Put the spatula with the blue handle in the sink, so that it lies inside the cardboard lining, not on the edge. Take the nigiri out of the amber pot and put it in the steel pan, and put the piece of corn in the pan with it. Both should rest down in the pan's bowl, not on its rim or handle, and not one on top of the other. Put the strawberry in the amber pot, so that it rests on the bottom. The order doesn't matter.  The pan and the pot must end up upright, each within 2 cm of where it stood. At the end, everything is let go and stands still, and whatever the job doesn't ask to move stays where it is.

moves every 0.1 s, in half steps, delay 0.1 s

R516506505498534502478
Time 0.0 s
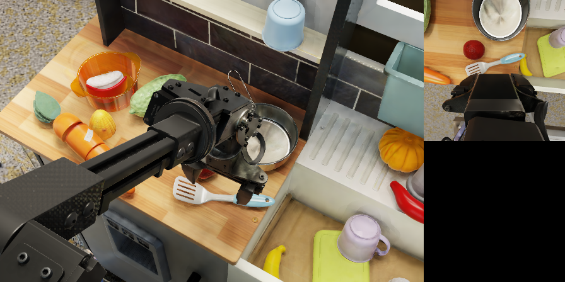C558 R503634321499600508410496543052

R535518510496568502478
R541518511496578502487
R538522509494582504500
R532520506494582502500
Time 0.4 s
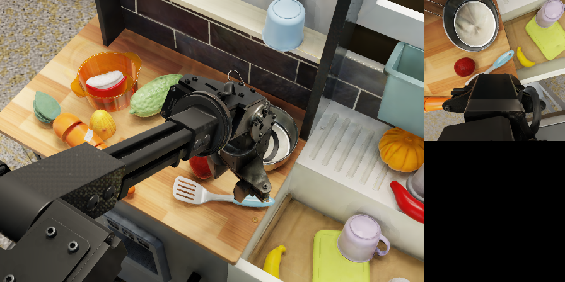C558 R508635323500600506441495581030

R526520504494582502500
R518518503494582504500
R514518501492582503500
R506526494492544503500
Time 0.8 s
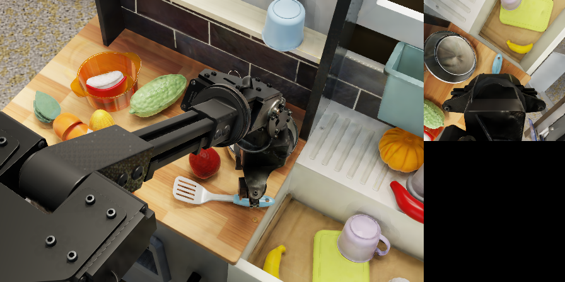C558 R512637324501600503502497600029

R503534492496506502500
R502526494
R504516496
R504512496
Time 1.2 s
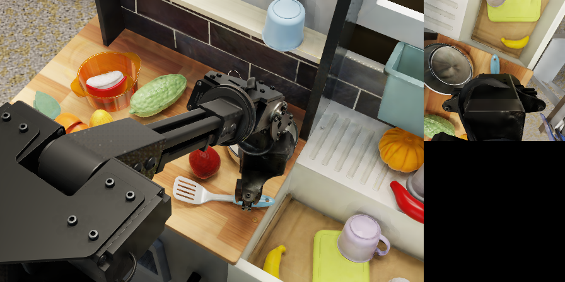C558 R512639323499600500514500599029

R502512496
R502512496
R504512496
R502508496
R502504498
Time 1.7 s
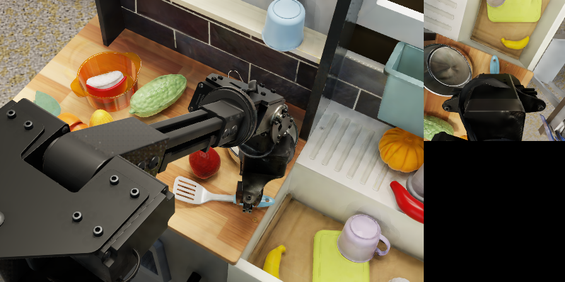C558 R512640323499600500514500599029

hold
hold
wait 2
R496512498498498502500
R492526497496498502500
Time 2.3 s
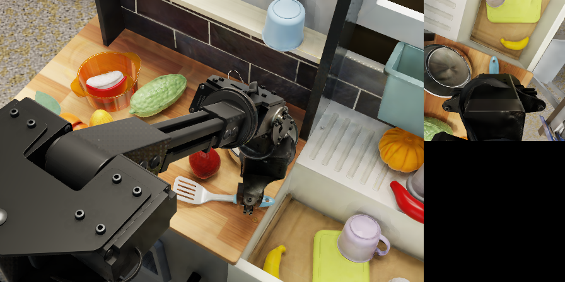C558 R512641323499600500513500599029

R492534495
R494536500
R498528504
R500520504502500500500
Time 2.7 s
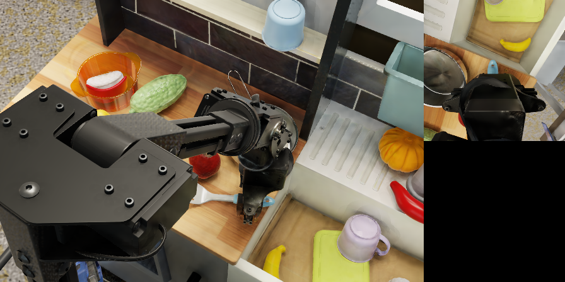C558 R512647322499600498513502599029

R500510506504500500492
R496502502502500500492
R496500500500500500484
R496500502500500502486
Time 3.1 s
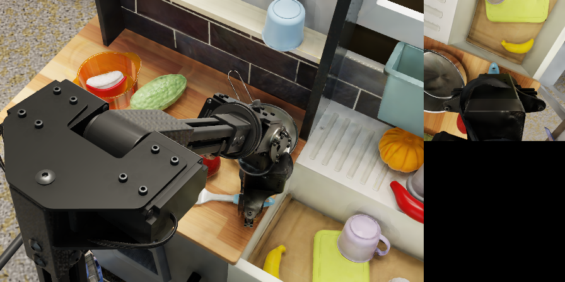C558 R513649323500600499513501599020

R496500504500500502489
R496498504500500500493
R498498502500500500493
R498500502500500502493
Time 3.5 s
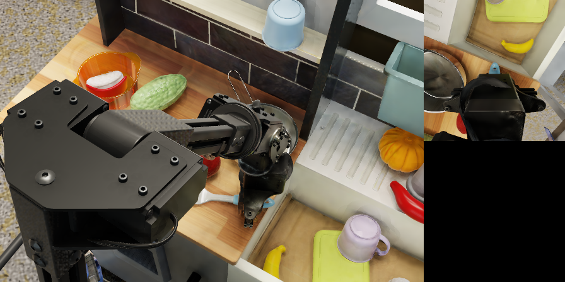C558 R513649323500600499513501599017

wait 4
R504482498504502496490
R510466497506502494490
R512452503508502495490
R512438507508502495490
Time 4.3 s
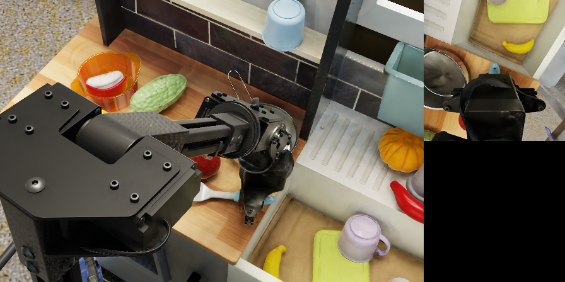C558 R513647323501600501512499599017

R516448499502462496490
R520460493496420498490
R533480486494414500490
R543492481496416502490
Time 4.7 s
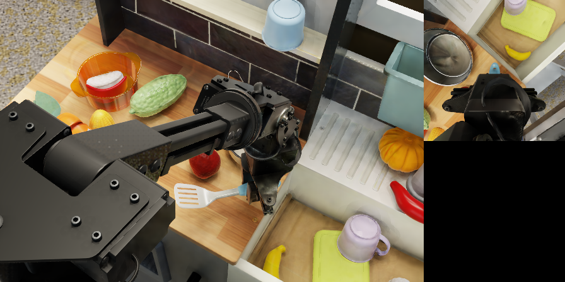C558 R514639322501600500472500596017

R551496479496416502490
R553496481498416500490
R549504483498416502490
R543506481498416502490
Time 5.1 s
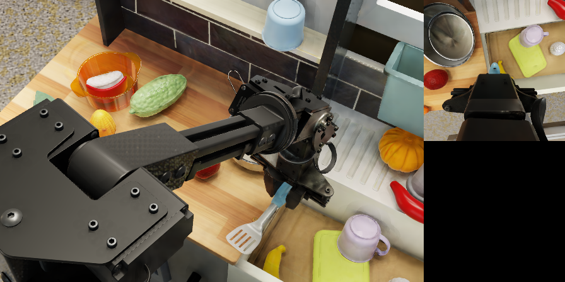C558 R523638320501600500417501556017

R537514484498416502490
R535518488498416500490
R529524492500414500490
R523530491500412502490
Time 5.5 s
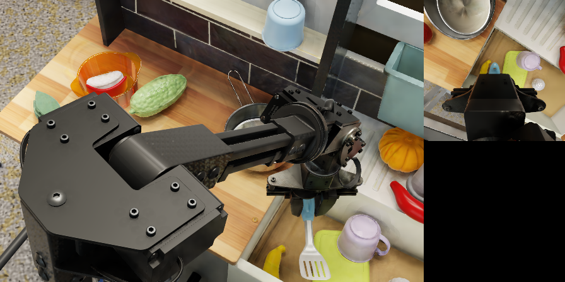C558 R529641317500600498400500491017

R513540489500424502490
R503548488498434504490
R497566490498464506490
R493588489496494506490
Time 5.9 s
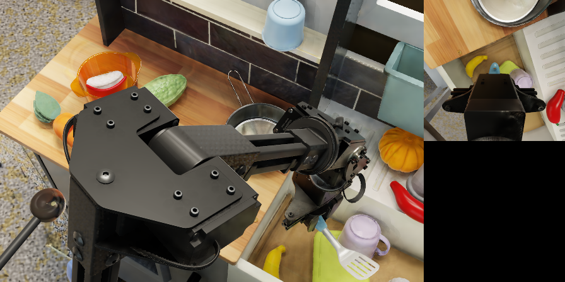C558 R531649317500600498420499440017

R494588496498502504490
R500578500502502500490
R508554505504502494490
R511536509506502494490
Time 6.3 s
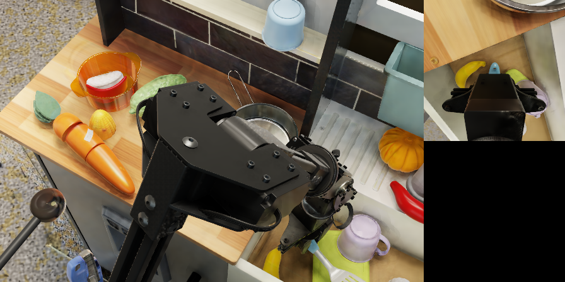C558 R532665316500600498421499438017

R510516507504502496514
R504506502502502498512
R506498502502502498508
R504498502
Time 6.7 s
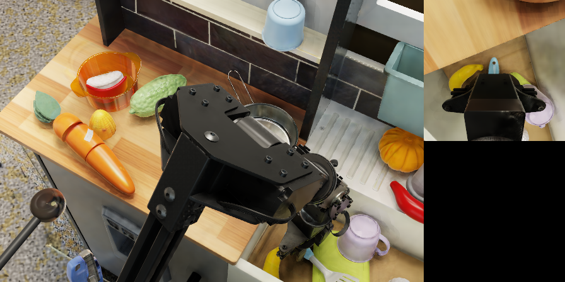C558 R532669317501600499421500438028

R504498502
R506498502
hold
R504498502
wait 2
R504474502502500496500
R508448505505502492500
R510426503505500492500
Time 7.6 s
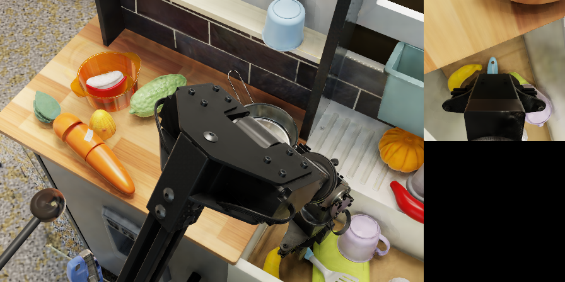C558 R533667318503600501421503439028

R510412501504500494500
R508402501502486494495
R510394503501470492495
R489390515501460492500
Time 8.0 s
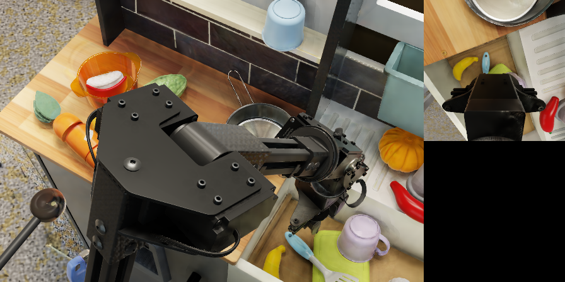C558 R534650319506600504425508434025

R466388532500452494500
R419432539492452503500
R381474546483456511500
R378498558485456509500
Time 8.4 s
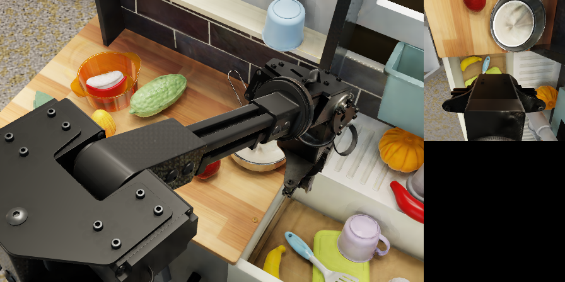C558 R524633326505600504447506415023

R393502569494456502500
R395504571496456500500
R393500575498456500500
R393504575498456500500
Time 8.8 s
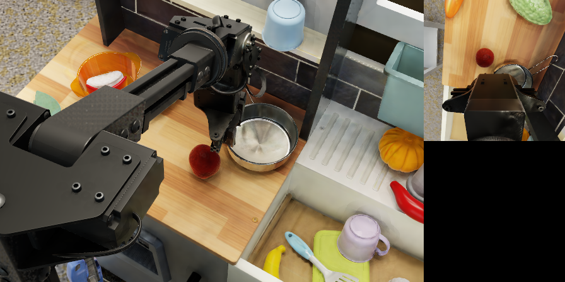C558 R503632340502600504475504403023

R393506573498456498500
R393506573498456498500
R393506573496454498500
R401508566496460498500
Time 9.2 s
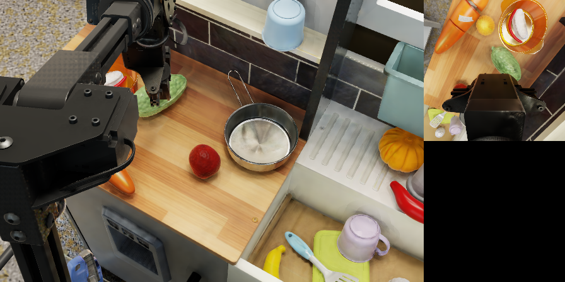C558 R482631356501600506503506400023

R410510558496466496500
R433520536492466495500
R455532515490466497500
R480536501490482497500
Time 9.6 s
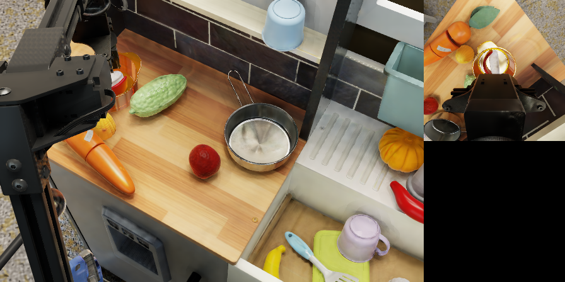C558 R465633367500600505527505404023

R494534494494494498500
R500520494
R500510494
R500508494
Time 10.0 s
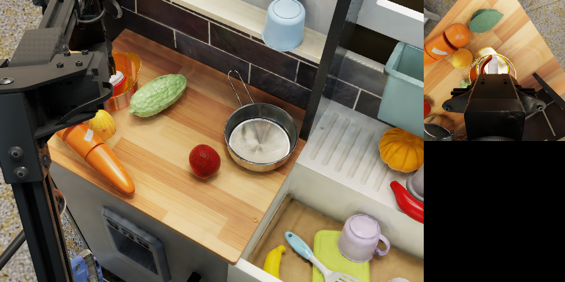C558 R464637368500600502531502405023

R500508494
R500508494
R500508494
R500506496
hold
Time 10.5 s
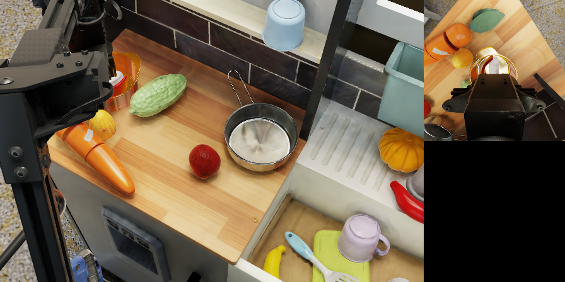C558 R464637367500600502532501405023

hold
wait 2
R500514498498500500500
R498526496496500500500
R498528498
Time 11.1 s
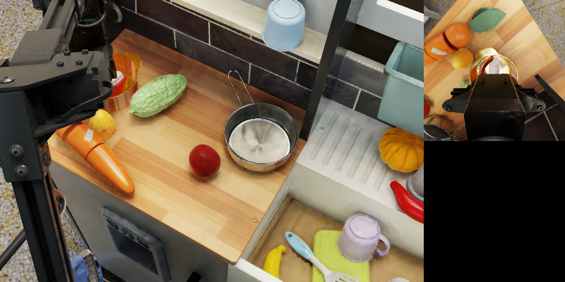C558 R464639367501600501532500405023

R498522500500500500500
R500512500
R500506500
hold
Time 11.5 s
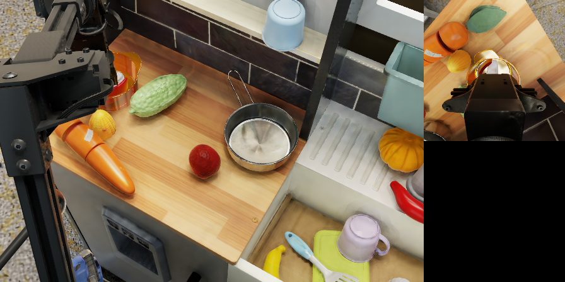C558 R464642367501600501533500406023

R500504498
R500504498
R500504498
hold
R500504498
hold
R500502498500502500494
R500502498500500500494
R500502500500500500489
R500502500500502500490
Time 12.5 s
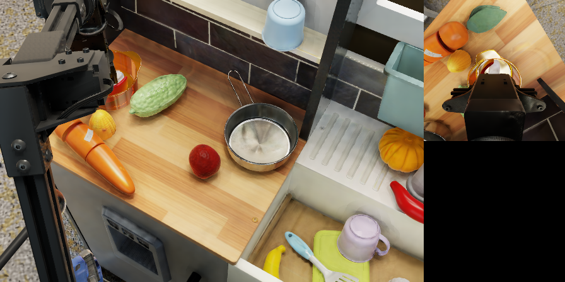C558 R464642367501600501533501406018

R500502500500500500491
R500502498500500500494
R500500500500500500494
R500502500500500500504
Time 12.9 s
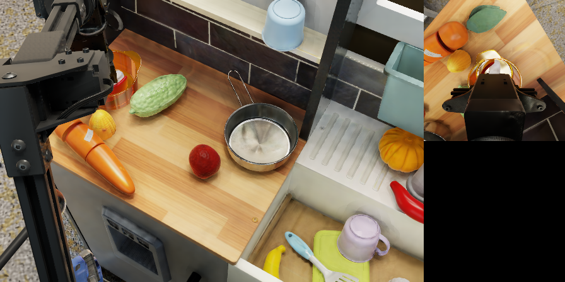C558 R464642367501600501533501406016

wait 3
R499472510506500500500
R499444520512500501500
R501422518512500501500
R501412514510500501500
R526414494504546500500
R550432471496590502500
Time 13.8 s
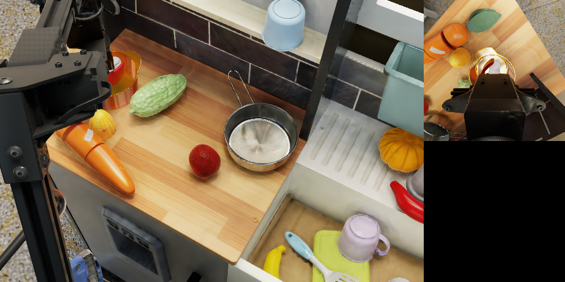C558 R463635368501600504527503404016

R577454457494596502500
R606468449496594502500
R611474451500598502500
R609476459504600500500
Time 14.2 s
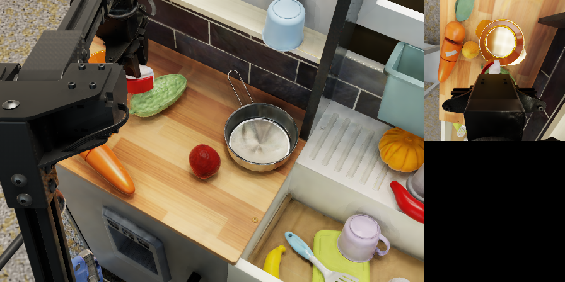C558 R478630360502600497461498408016

R607478461506600498500
R607478461506600498500
R607480461506594498500
R605484461506590498500
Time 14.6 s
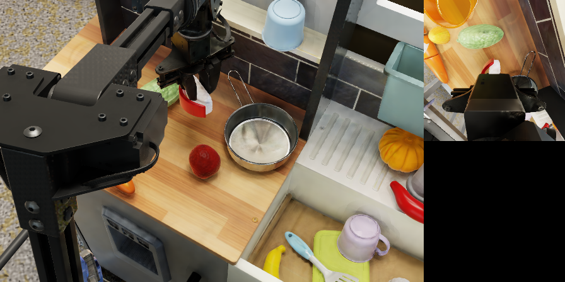C558 R499629351502600496410500456016

R578504465502590500500
R554520472500590500500
R529520488502550500500
R514514503504512500500
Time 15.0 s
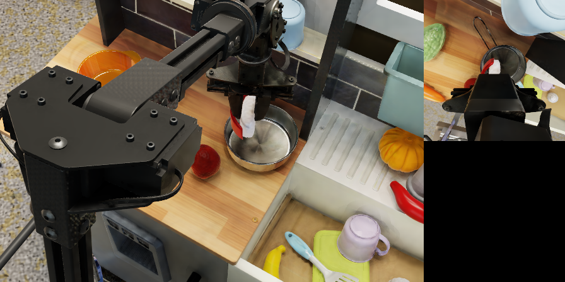C558 R513632345501600497401502515016

R508502505
R504494502
R504488502
R506488502
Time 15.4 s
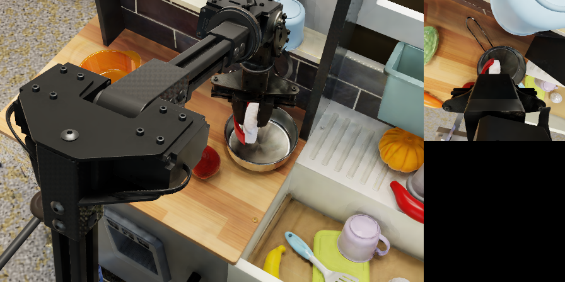C558 R513634345501600497402502517016

R506488502
R504488502
R504490502
R504492502
R502494500
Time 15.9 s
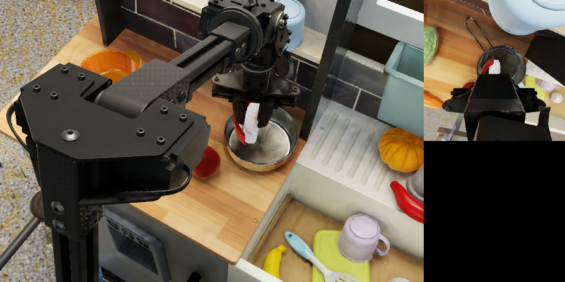C558 R513634345501600497402501518016

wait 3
R498516498
R494534494498498502500
R494538498
R498540500
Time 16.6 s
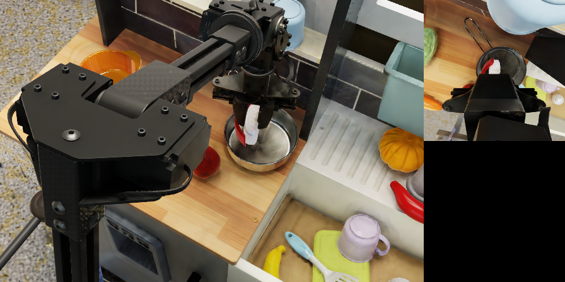C558 R514636345501600498402501519016

R498532504500498500500
R498524504502498498500
R496516502
R496510500
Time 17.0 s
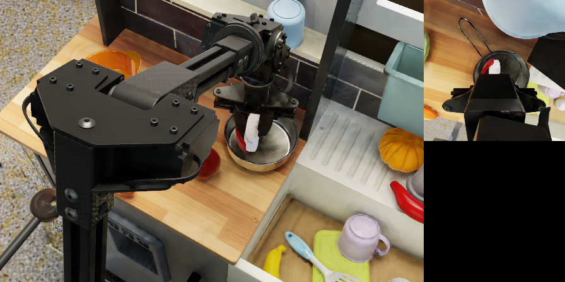C558 R514641346501600499402502519016

R496506500
R496506500
R496506500
R496506500
R496504500
hold
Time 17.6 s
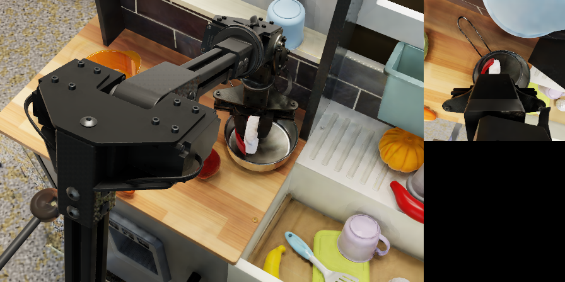C558 R514642346501600499402501519016

hold
R500502500500500500514
R500502500500500500505
hold
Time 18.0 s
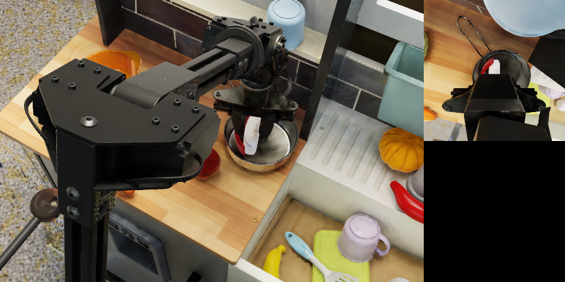C558 R514642346501600499402501519022

hold
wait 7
R505476508504500498500
R509452515510500495500
R482444493504514498531
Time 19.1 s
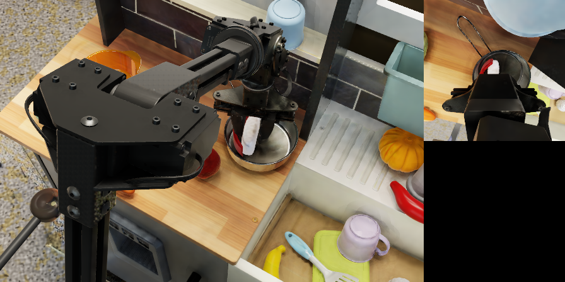C558 R514642346501600499402502519021

R458440471500526500531
R437460452496524502518
R424484443494516504500
R437500456496514502500
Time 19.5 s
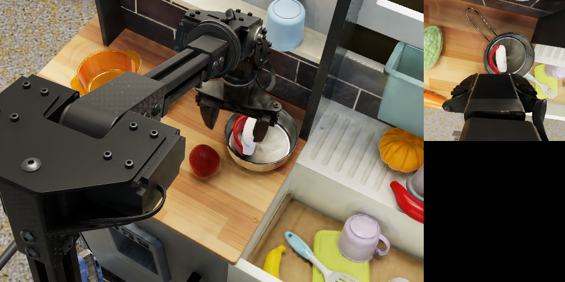C558 R506634340501600499406502534051

R456506475500516500500
R479518491502510500500
R492522501
R498514504
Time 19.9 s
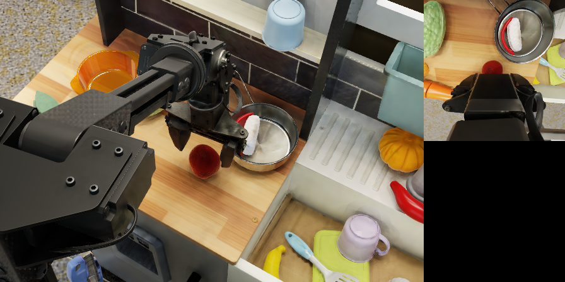C558 R499637335501600498409502541051

R496502502
R496502500
hold
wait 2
R496512498498500502500
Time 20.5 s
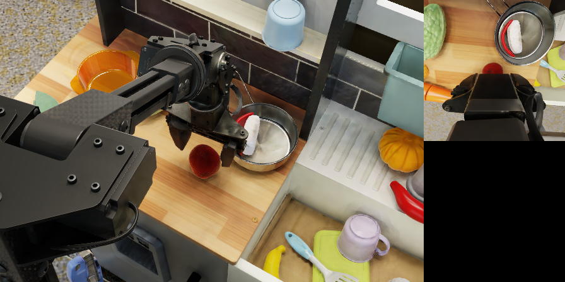C558 R499638335501600499409501542051

R492526493
R494536494
R498536496
R500528502
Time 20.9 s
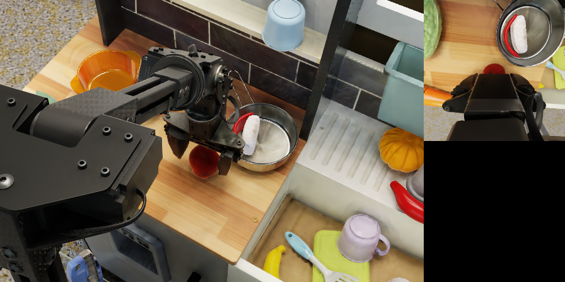C558 R498643335500600498409501542051

R500520504500498500500
R502510504502500498492
R500502502502500498492
R500500500500500500484
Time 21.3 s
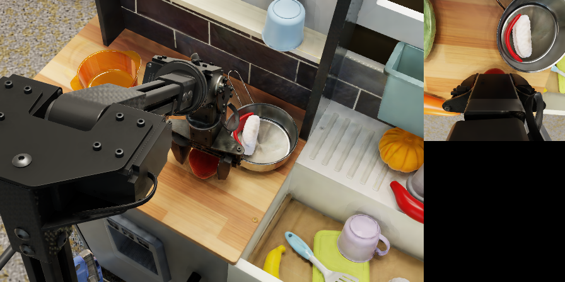C558 R499646335501600499409501542046

R500498502500498500484
R500498502500500500484
R500498500500500500484
R500500500500500500492
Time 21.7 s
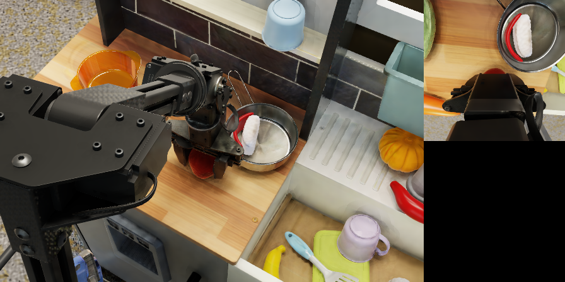C558 R498646335501600499409501542038

R500500500500500500492
R500498500500500500492
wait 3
R503482510506500498490
R507462518510500497490
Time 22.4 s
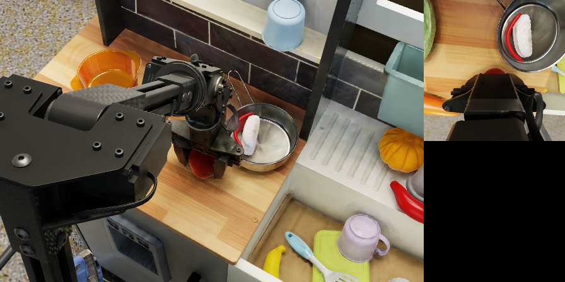C558 R498646335501600499409501542038

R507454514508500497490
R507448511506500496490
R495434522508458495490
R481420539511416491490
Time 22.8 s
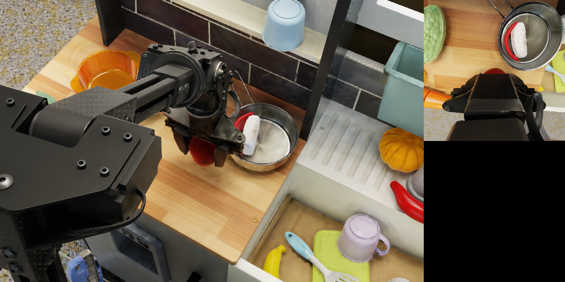C558 R499640337501600502407501537037

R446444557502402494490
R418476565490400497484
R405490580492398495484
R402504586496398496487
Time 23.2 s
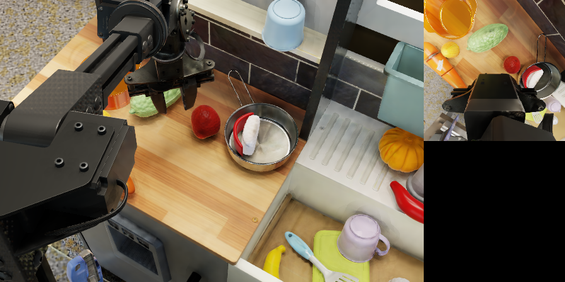C558 R487629349501600504405503469018

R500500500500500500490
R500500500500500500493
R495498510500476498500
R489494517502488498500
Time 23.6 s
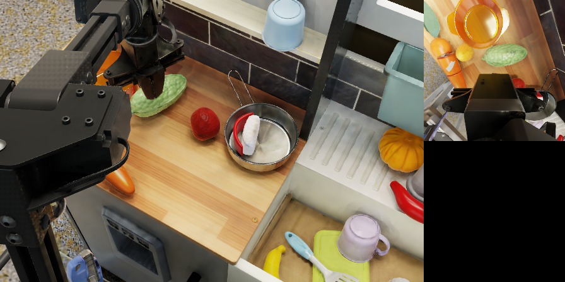C558 R480630354501600503416502446000

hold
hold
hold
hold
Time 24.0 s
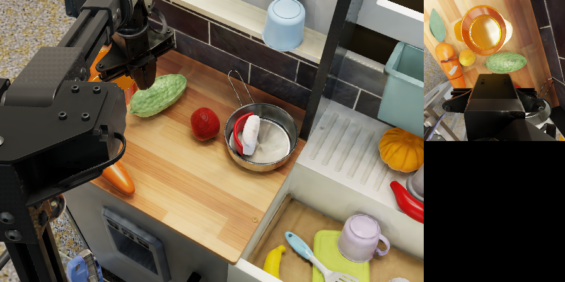C558 R479629355501600504418503443000

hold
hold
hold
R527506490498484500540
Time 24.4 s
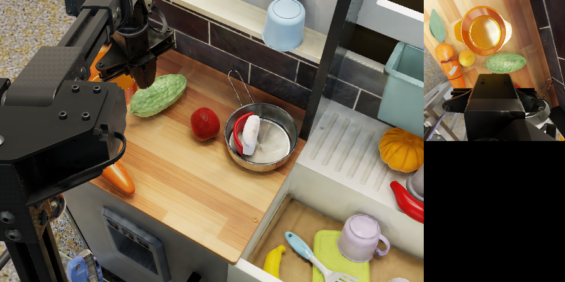C558 R479629356501600504418503443000

R551514481496470500540
R576520475496462502540
R588524472496458502521
R574526475496454500507
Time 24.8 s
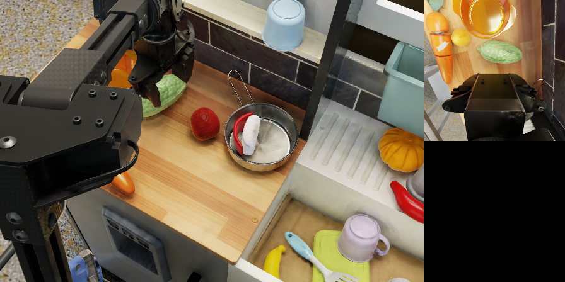C558 R489631353501600501437502422047

R555532482496450500500
R527530492498472500500
R512528497
R504518498
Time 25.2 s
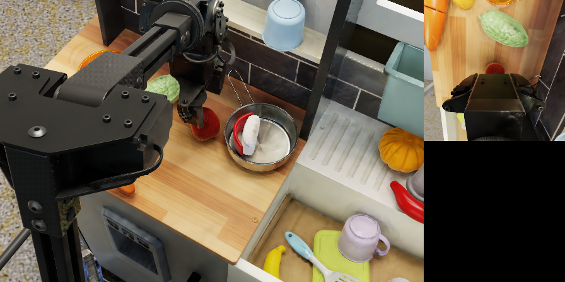C558 R498636350501600499459500409051

R502508498
R502504498
R502504498
hold
R502504498
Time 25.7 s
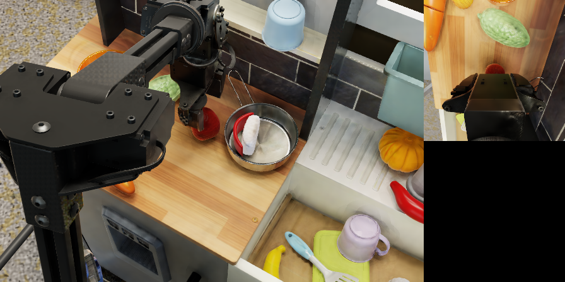C558 R498637350501600499459499409051

hold
hold
hold
hold
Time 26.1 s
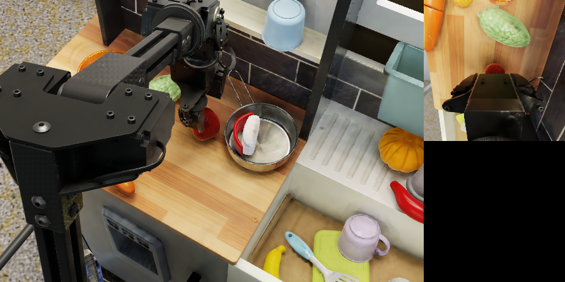C558 R498637350501600499459500409051

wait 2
R500514496
R503528490498500500500
R501540490
R498542494
R498534500
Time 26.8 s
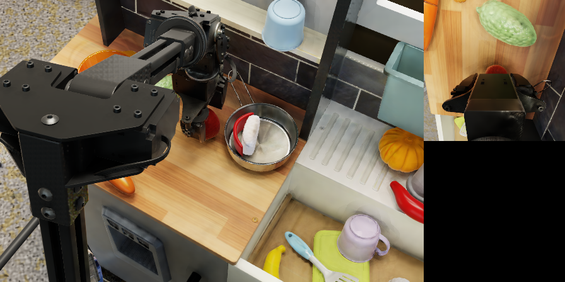C558 R498643349501600499459500409051

R498524504502498500500
R498512504502498500492
R496504502500500500492
R496500500500500500484
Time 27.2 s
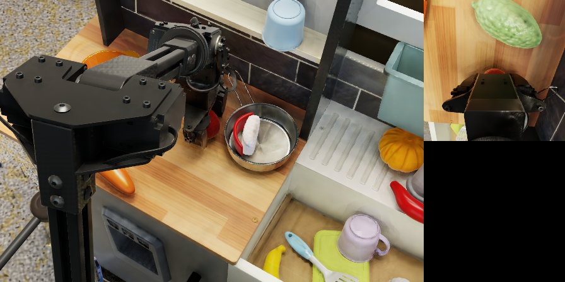C558 R499647350502600500460501409046

R496502500500500500484
R498500502500500500484
R496500500500500502484
R496502500498500500484
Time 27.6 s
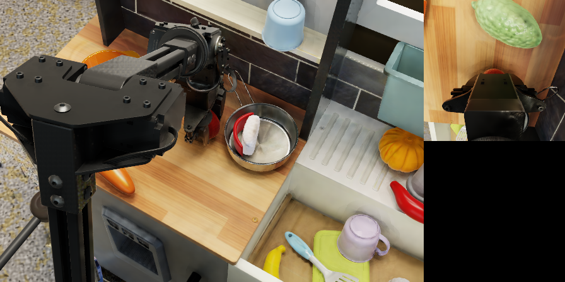C558 R499647350502600500460501409036

R498500502500500500492
R500500500500500500492
R500500500500500500492
hold
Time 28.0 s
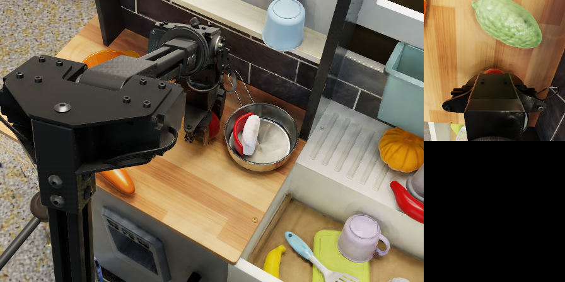C558 R499647350502600500460501409036

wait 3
R503480508504500498490
R507458518510500497490
R505444516510500497490
R505440510506502498490
R487424519508498499490
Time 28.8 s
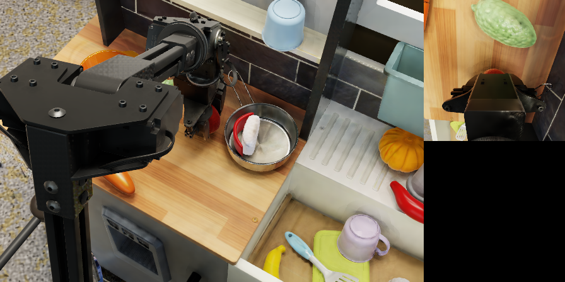C558 R499643350502600502460503409036

R470414530510494497490
R437438540504494500490
R403470542496492502490
R391490545494490502490
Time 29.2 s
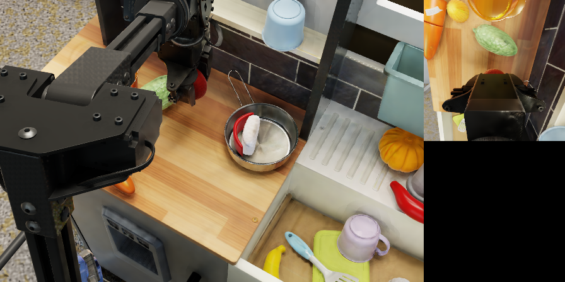C558 R491631356502600504460505408036

R393498549496488500490
R407500546498490500490
R415500540500492500490
R438510528498494500490
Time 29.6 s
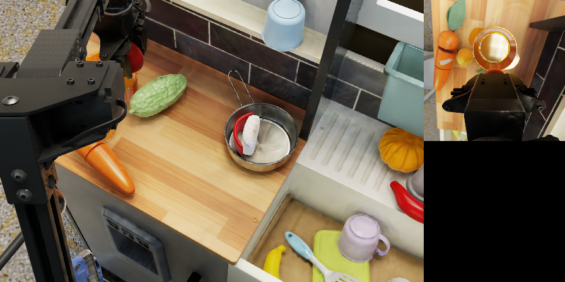C558 R472630365501600503465503406036

R455520515496492500490
R478524505
R492522497
R498512498
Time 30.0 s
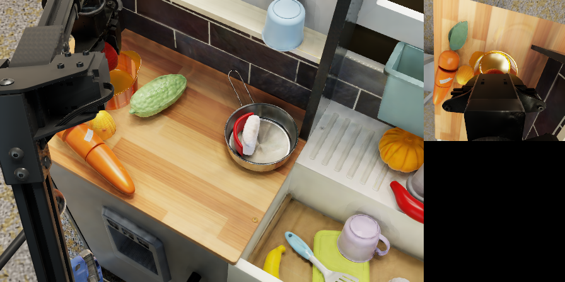C558 R465634368501600500469501405036

R498504500
hold
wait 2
R500512498498502500490
R498528494494500498490
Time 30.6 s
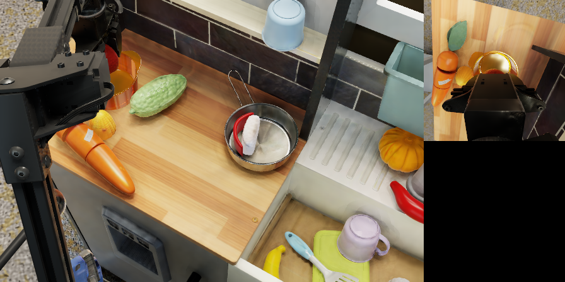C558 R465636368501600500469501405036

R500538496
R498538498
R498530500500500500490
R500522504504500500490
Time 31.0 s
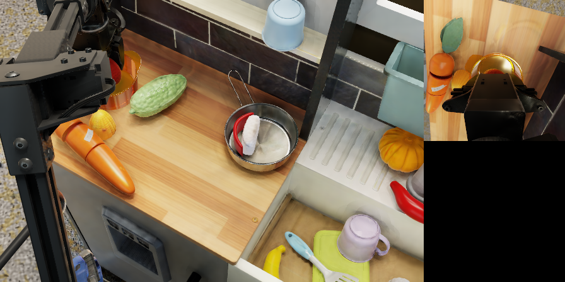C558 R465642367502600499468499405036

R498512504504500500514
R498502500500500500507
hold
hold
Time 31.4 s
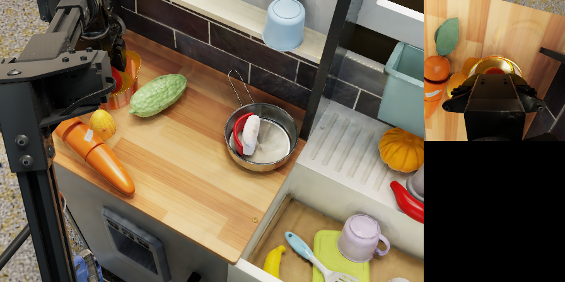C558 R465645368502600500468501405044

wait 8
R499478508506500500500
R501456516510500501500
R501446514508500501500
R501440510506500500500
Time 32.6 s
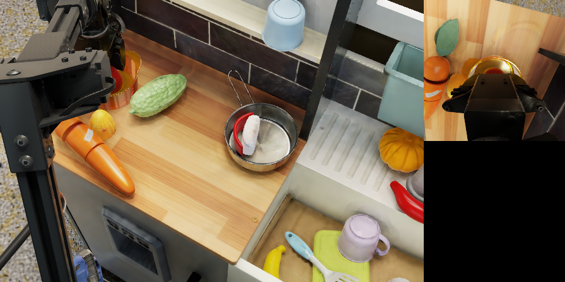C558 R464643368502600501468502405043

R501450488502466494505
R498466468497430486505
R498476446497422482500
R494486433501422484500
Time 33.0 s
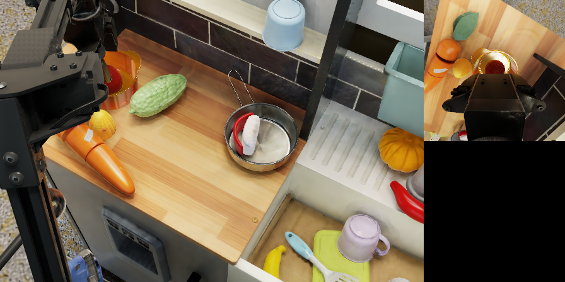C558 R464635365508600503499503400047

R496488434505426486500
R498492438507430486500
R497500454509426485500
R498506470509422485500
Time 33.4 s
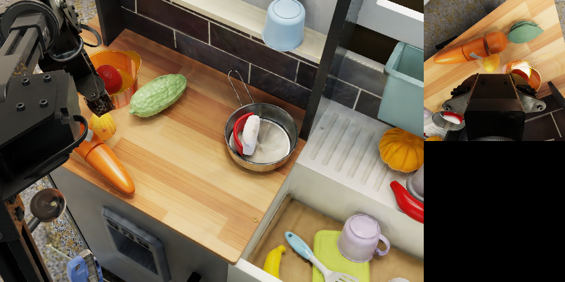C558 R464635352516598511552501415047

R497516492509456493500
R498522506510490501500
R499514508506498500500
R500504500
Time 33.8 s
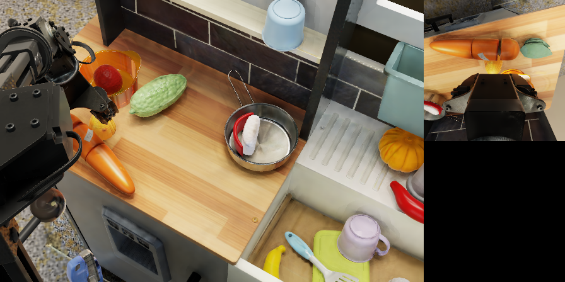C558 R463637351516596522574504433047

hold
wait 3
R503518490498500500500
R503532480496502500500
R503540486
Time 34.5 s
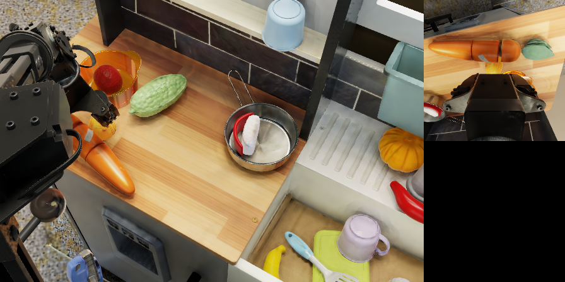C558 R463639350516596522573503432047

R502540498
R502532506502500502500
R502526506502500502500
R502514504502500500493
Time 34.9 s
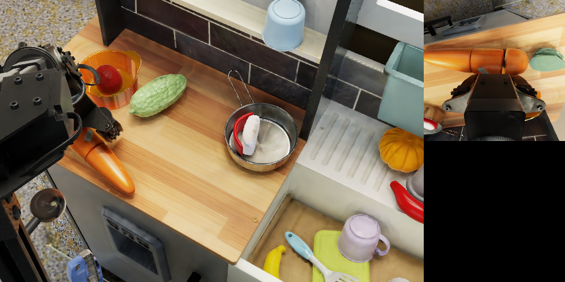C558 R463646350516596522574503432047

R502504502502500500493
R504500500502500500486
R502500500500500500486
R502500500500500500486
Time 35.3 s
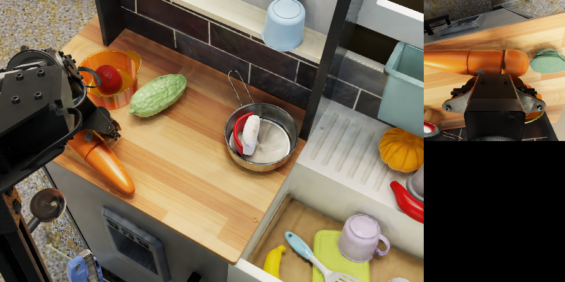C558 R463647350516596522574504433035

R502500502500500500486
R502500500500502500486
R502500500500500500486
R500500500500500500493
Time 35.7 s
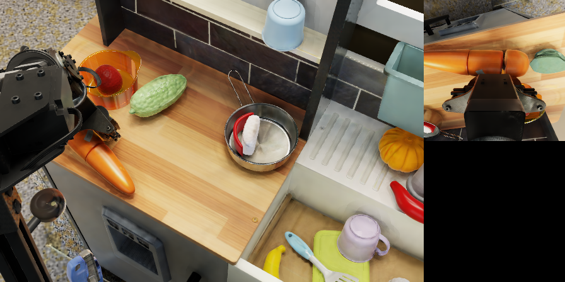C558 R463647350516596522574504433031

R500500500500500500493
R502500500500500500493
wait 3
R508482499502498500490
R516464497506498502490
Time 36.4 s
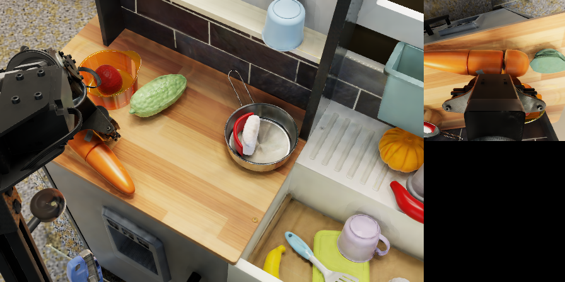C558 R463647350516596522574503433031

R512450501506500502490
R505436512510502505490
R521430513510528507490
R543422517511554511490
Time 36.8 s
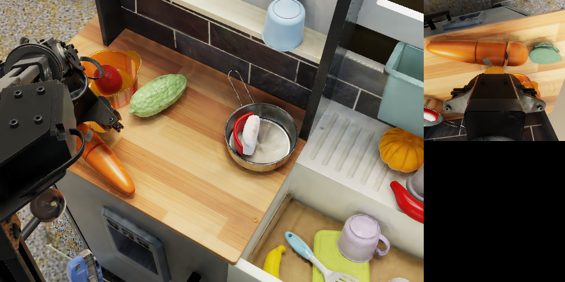C558 R465640350515596525574506433031

R586444498501560508490
R618474474488560503490
R632494473488562503490
R627500484494560506490
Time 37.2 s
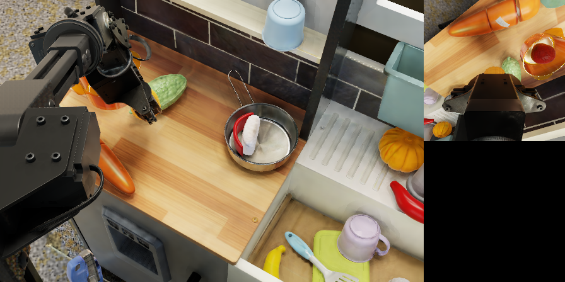C558 R483632348521597516543505410031

R625500490498558506490
R625498490500558504490
R613500487498552504490
R603502487498544506490
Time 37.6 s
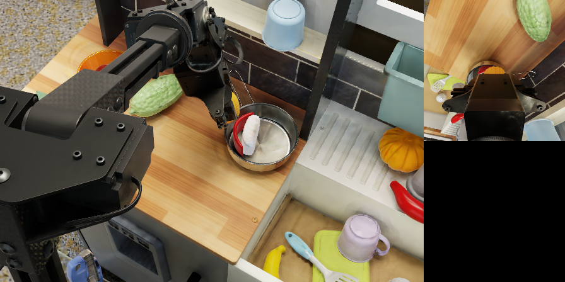C558 R507631346523597507506506400031

R575514489498544506490
R553524489496546506490
R523528491496524506490
R507528490496506504490
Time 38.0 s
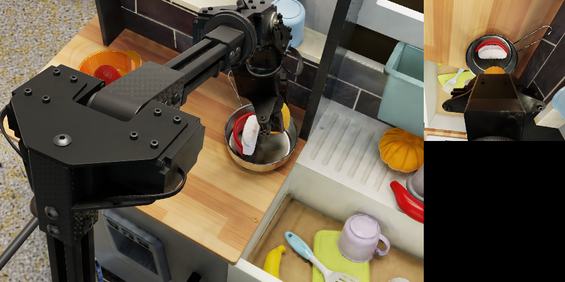C558 R521635345521598498477503403031

R500514496
R500504498
hold
hold
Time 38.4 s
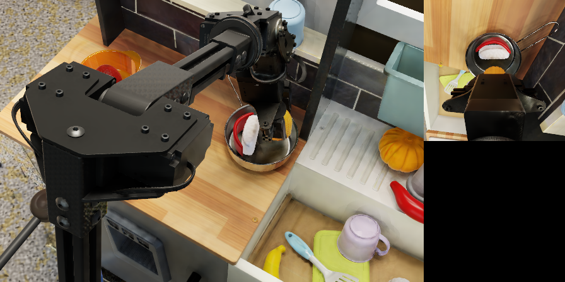C558 R521637344520598496476501403031

hold
R500516496
R496530494498502500490
R496540494
R496542498
R498534502500498500490
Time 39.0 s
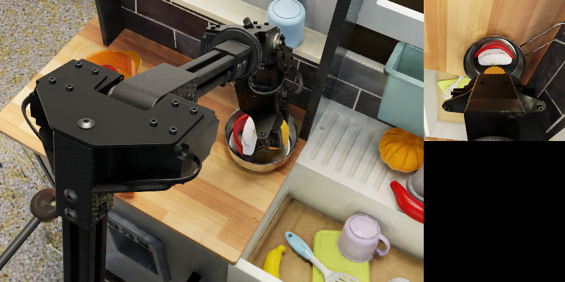C558 R521642344519598497474502403031

R500526504
R502512504500498498514
R500504502500498498507
hold
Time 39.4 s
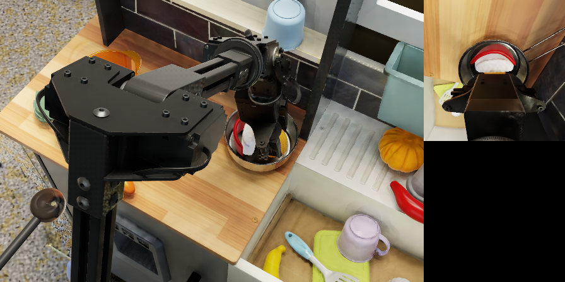C558 R521646344519598497475502403037

hold
hold
hold
hold
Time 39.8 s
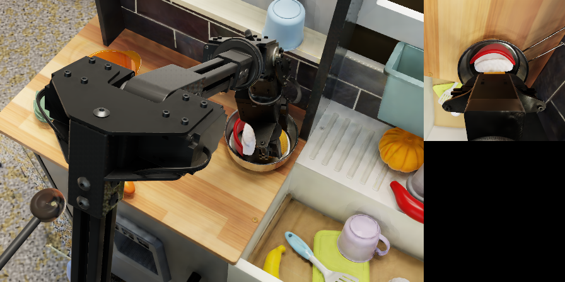C558 R521646344520598497475502403038

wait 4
R503476508506500498500
R507454516510498497500
R505440514508498499500
R503434510506500500500
R500414502508500499514
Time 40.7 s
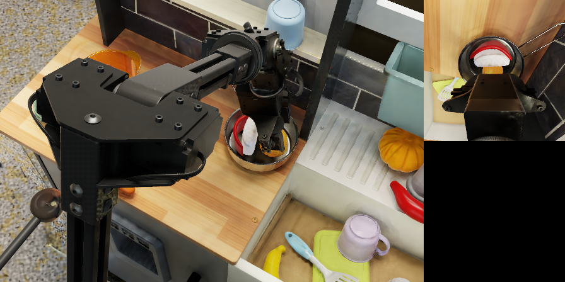C558 R522642345521598499476504403038

R492400495510500497514
R474414468502500500508
R458436445494500506500
R461462447493500508500
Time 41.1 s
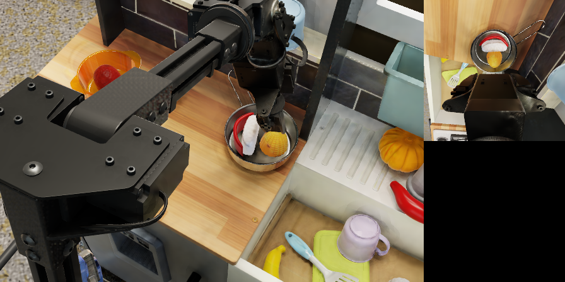C558 R520626341522597500476506403051

R474476462496502506500
R485486481
R490490493
R492494497
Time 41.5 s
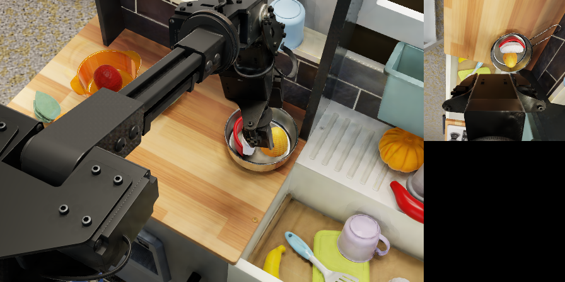C558 R516623335520598497474502403051

R494494498
R494492498
R494492500
R496494500
R496498500
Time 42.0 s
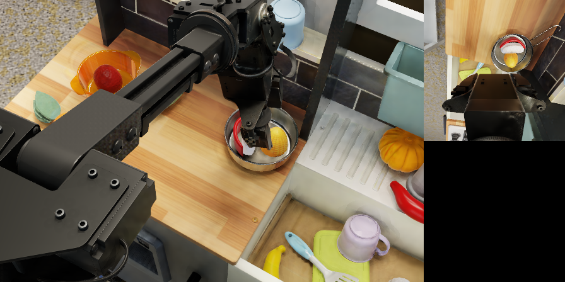C558 R516622334520598496474502403051

hold
hold
hold
hold
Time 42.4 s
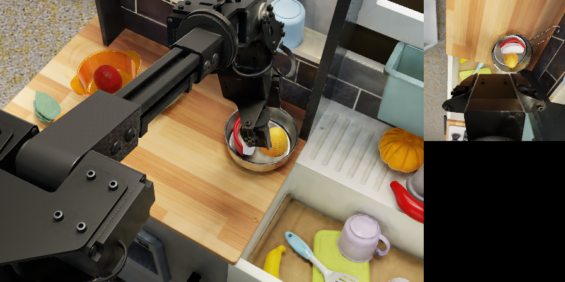C558 R515622334519598497474502403051

hold
hold
hold
hold
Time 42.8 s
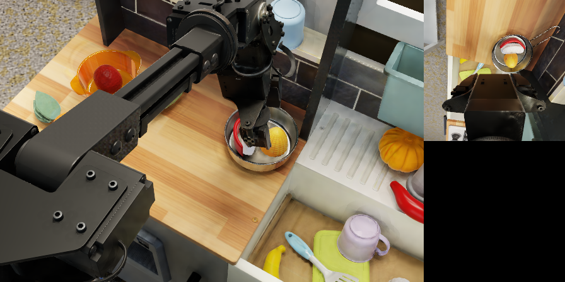C558 R515622334519598497474502403051

hold
hold
hold
hold
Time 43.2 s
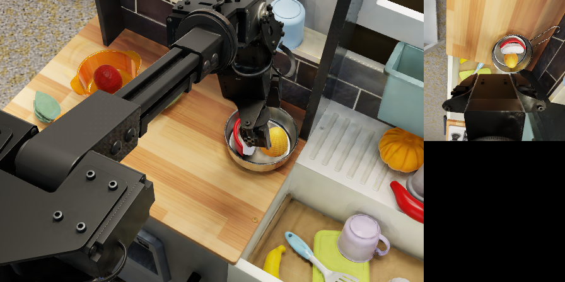C558 R515622334519598497474502403051

hold
hold
hold
hold
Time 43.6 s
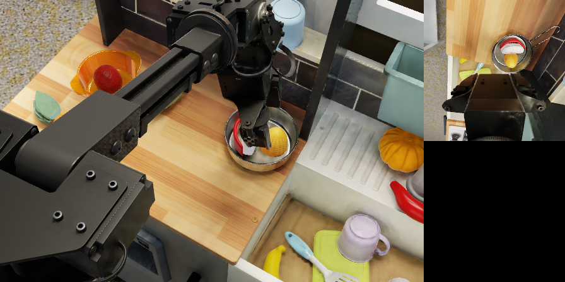C558 R515622334519598497474502403051

done
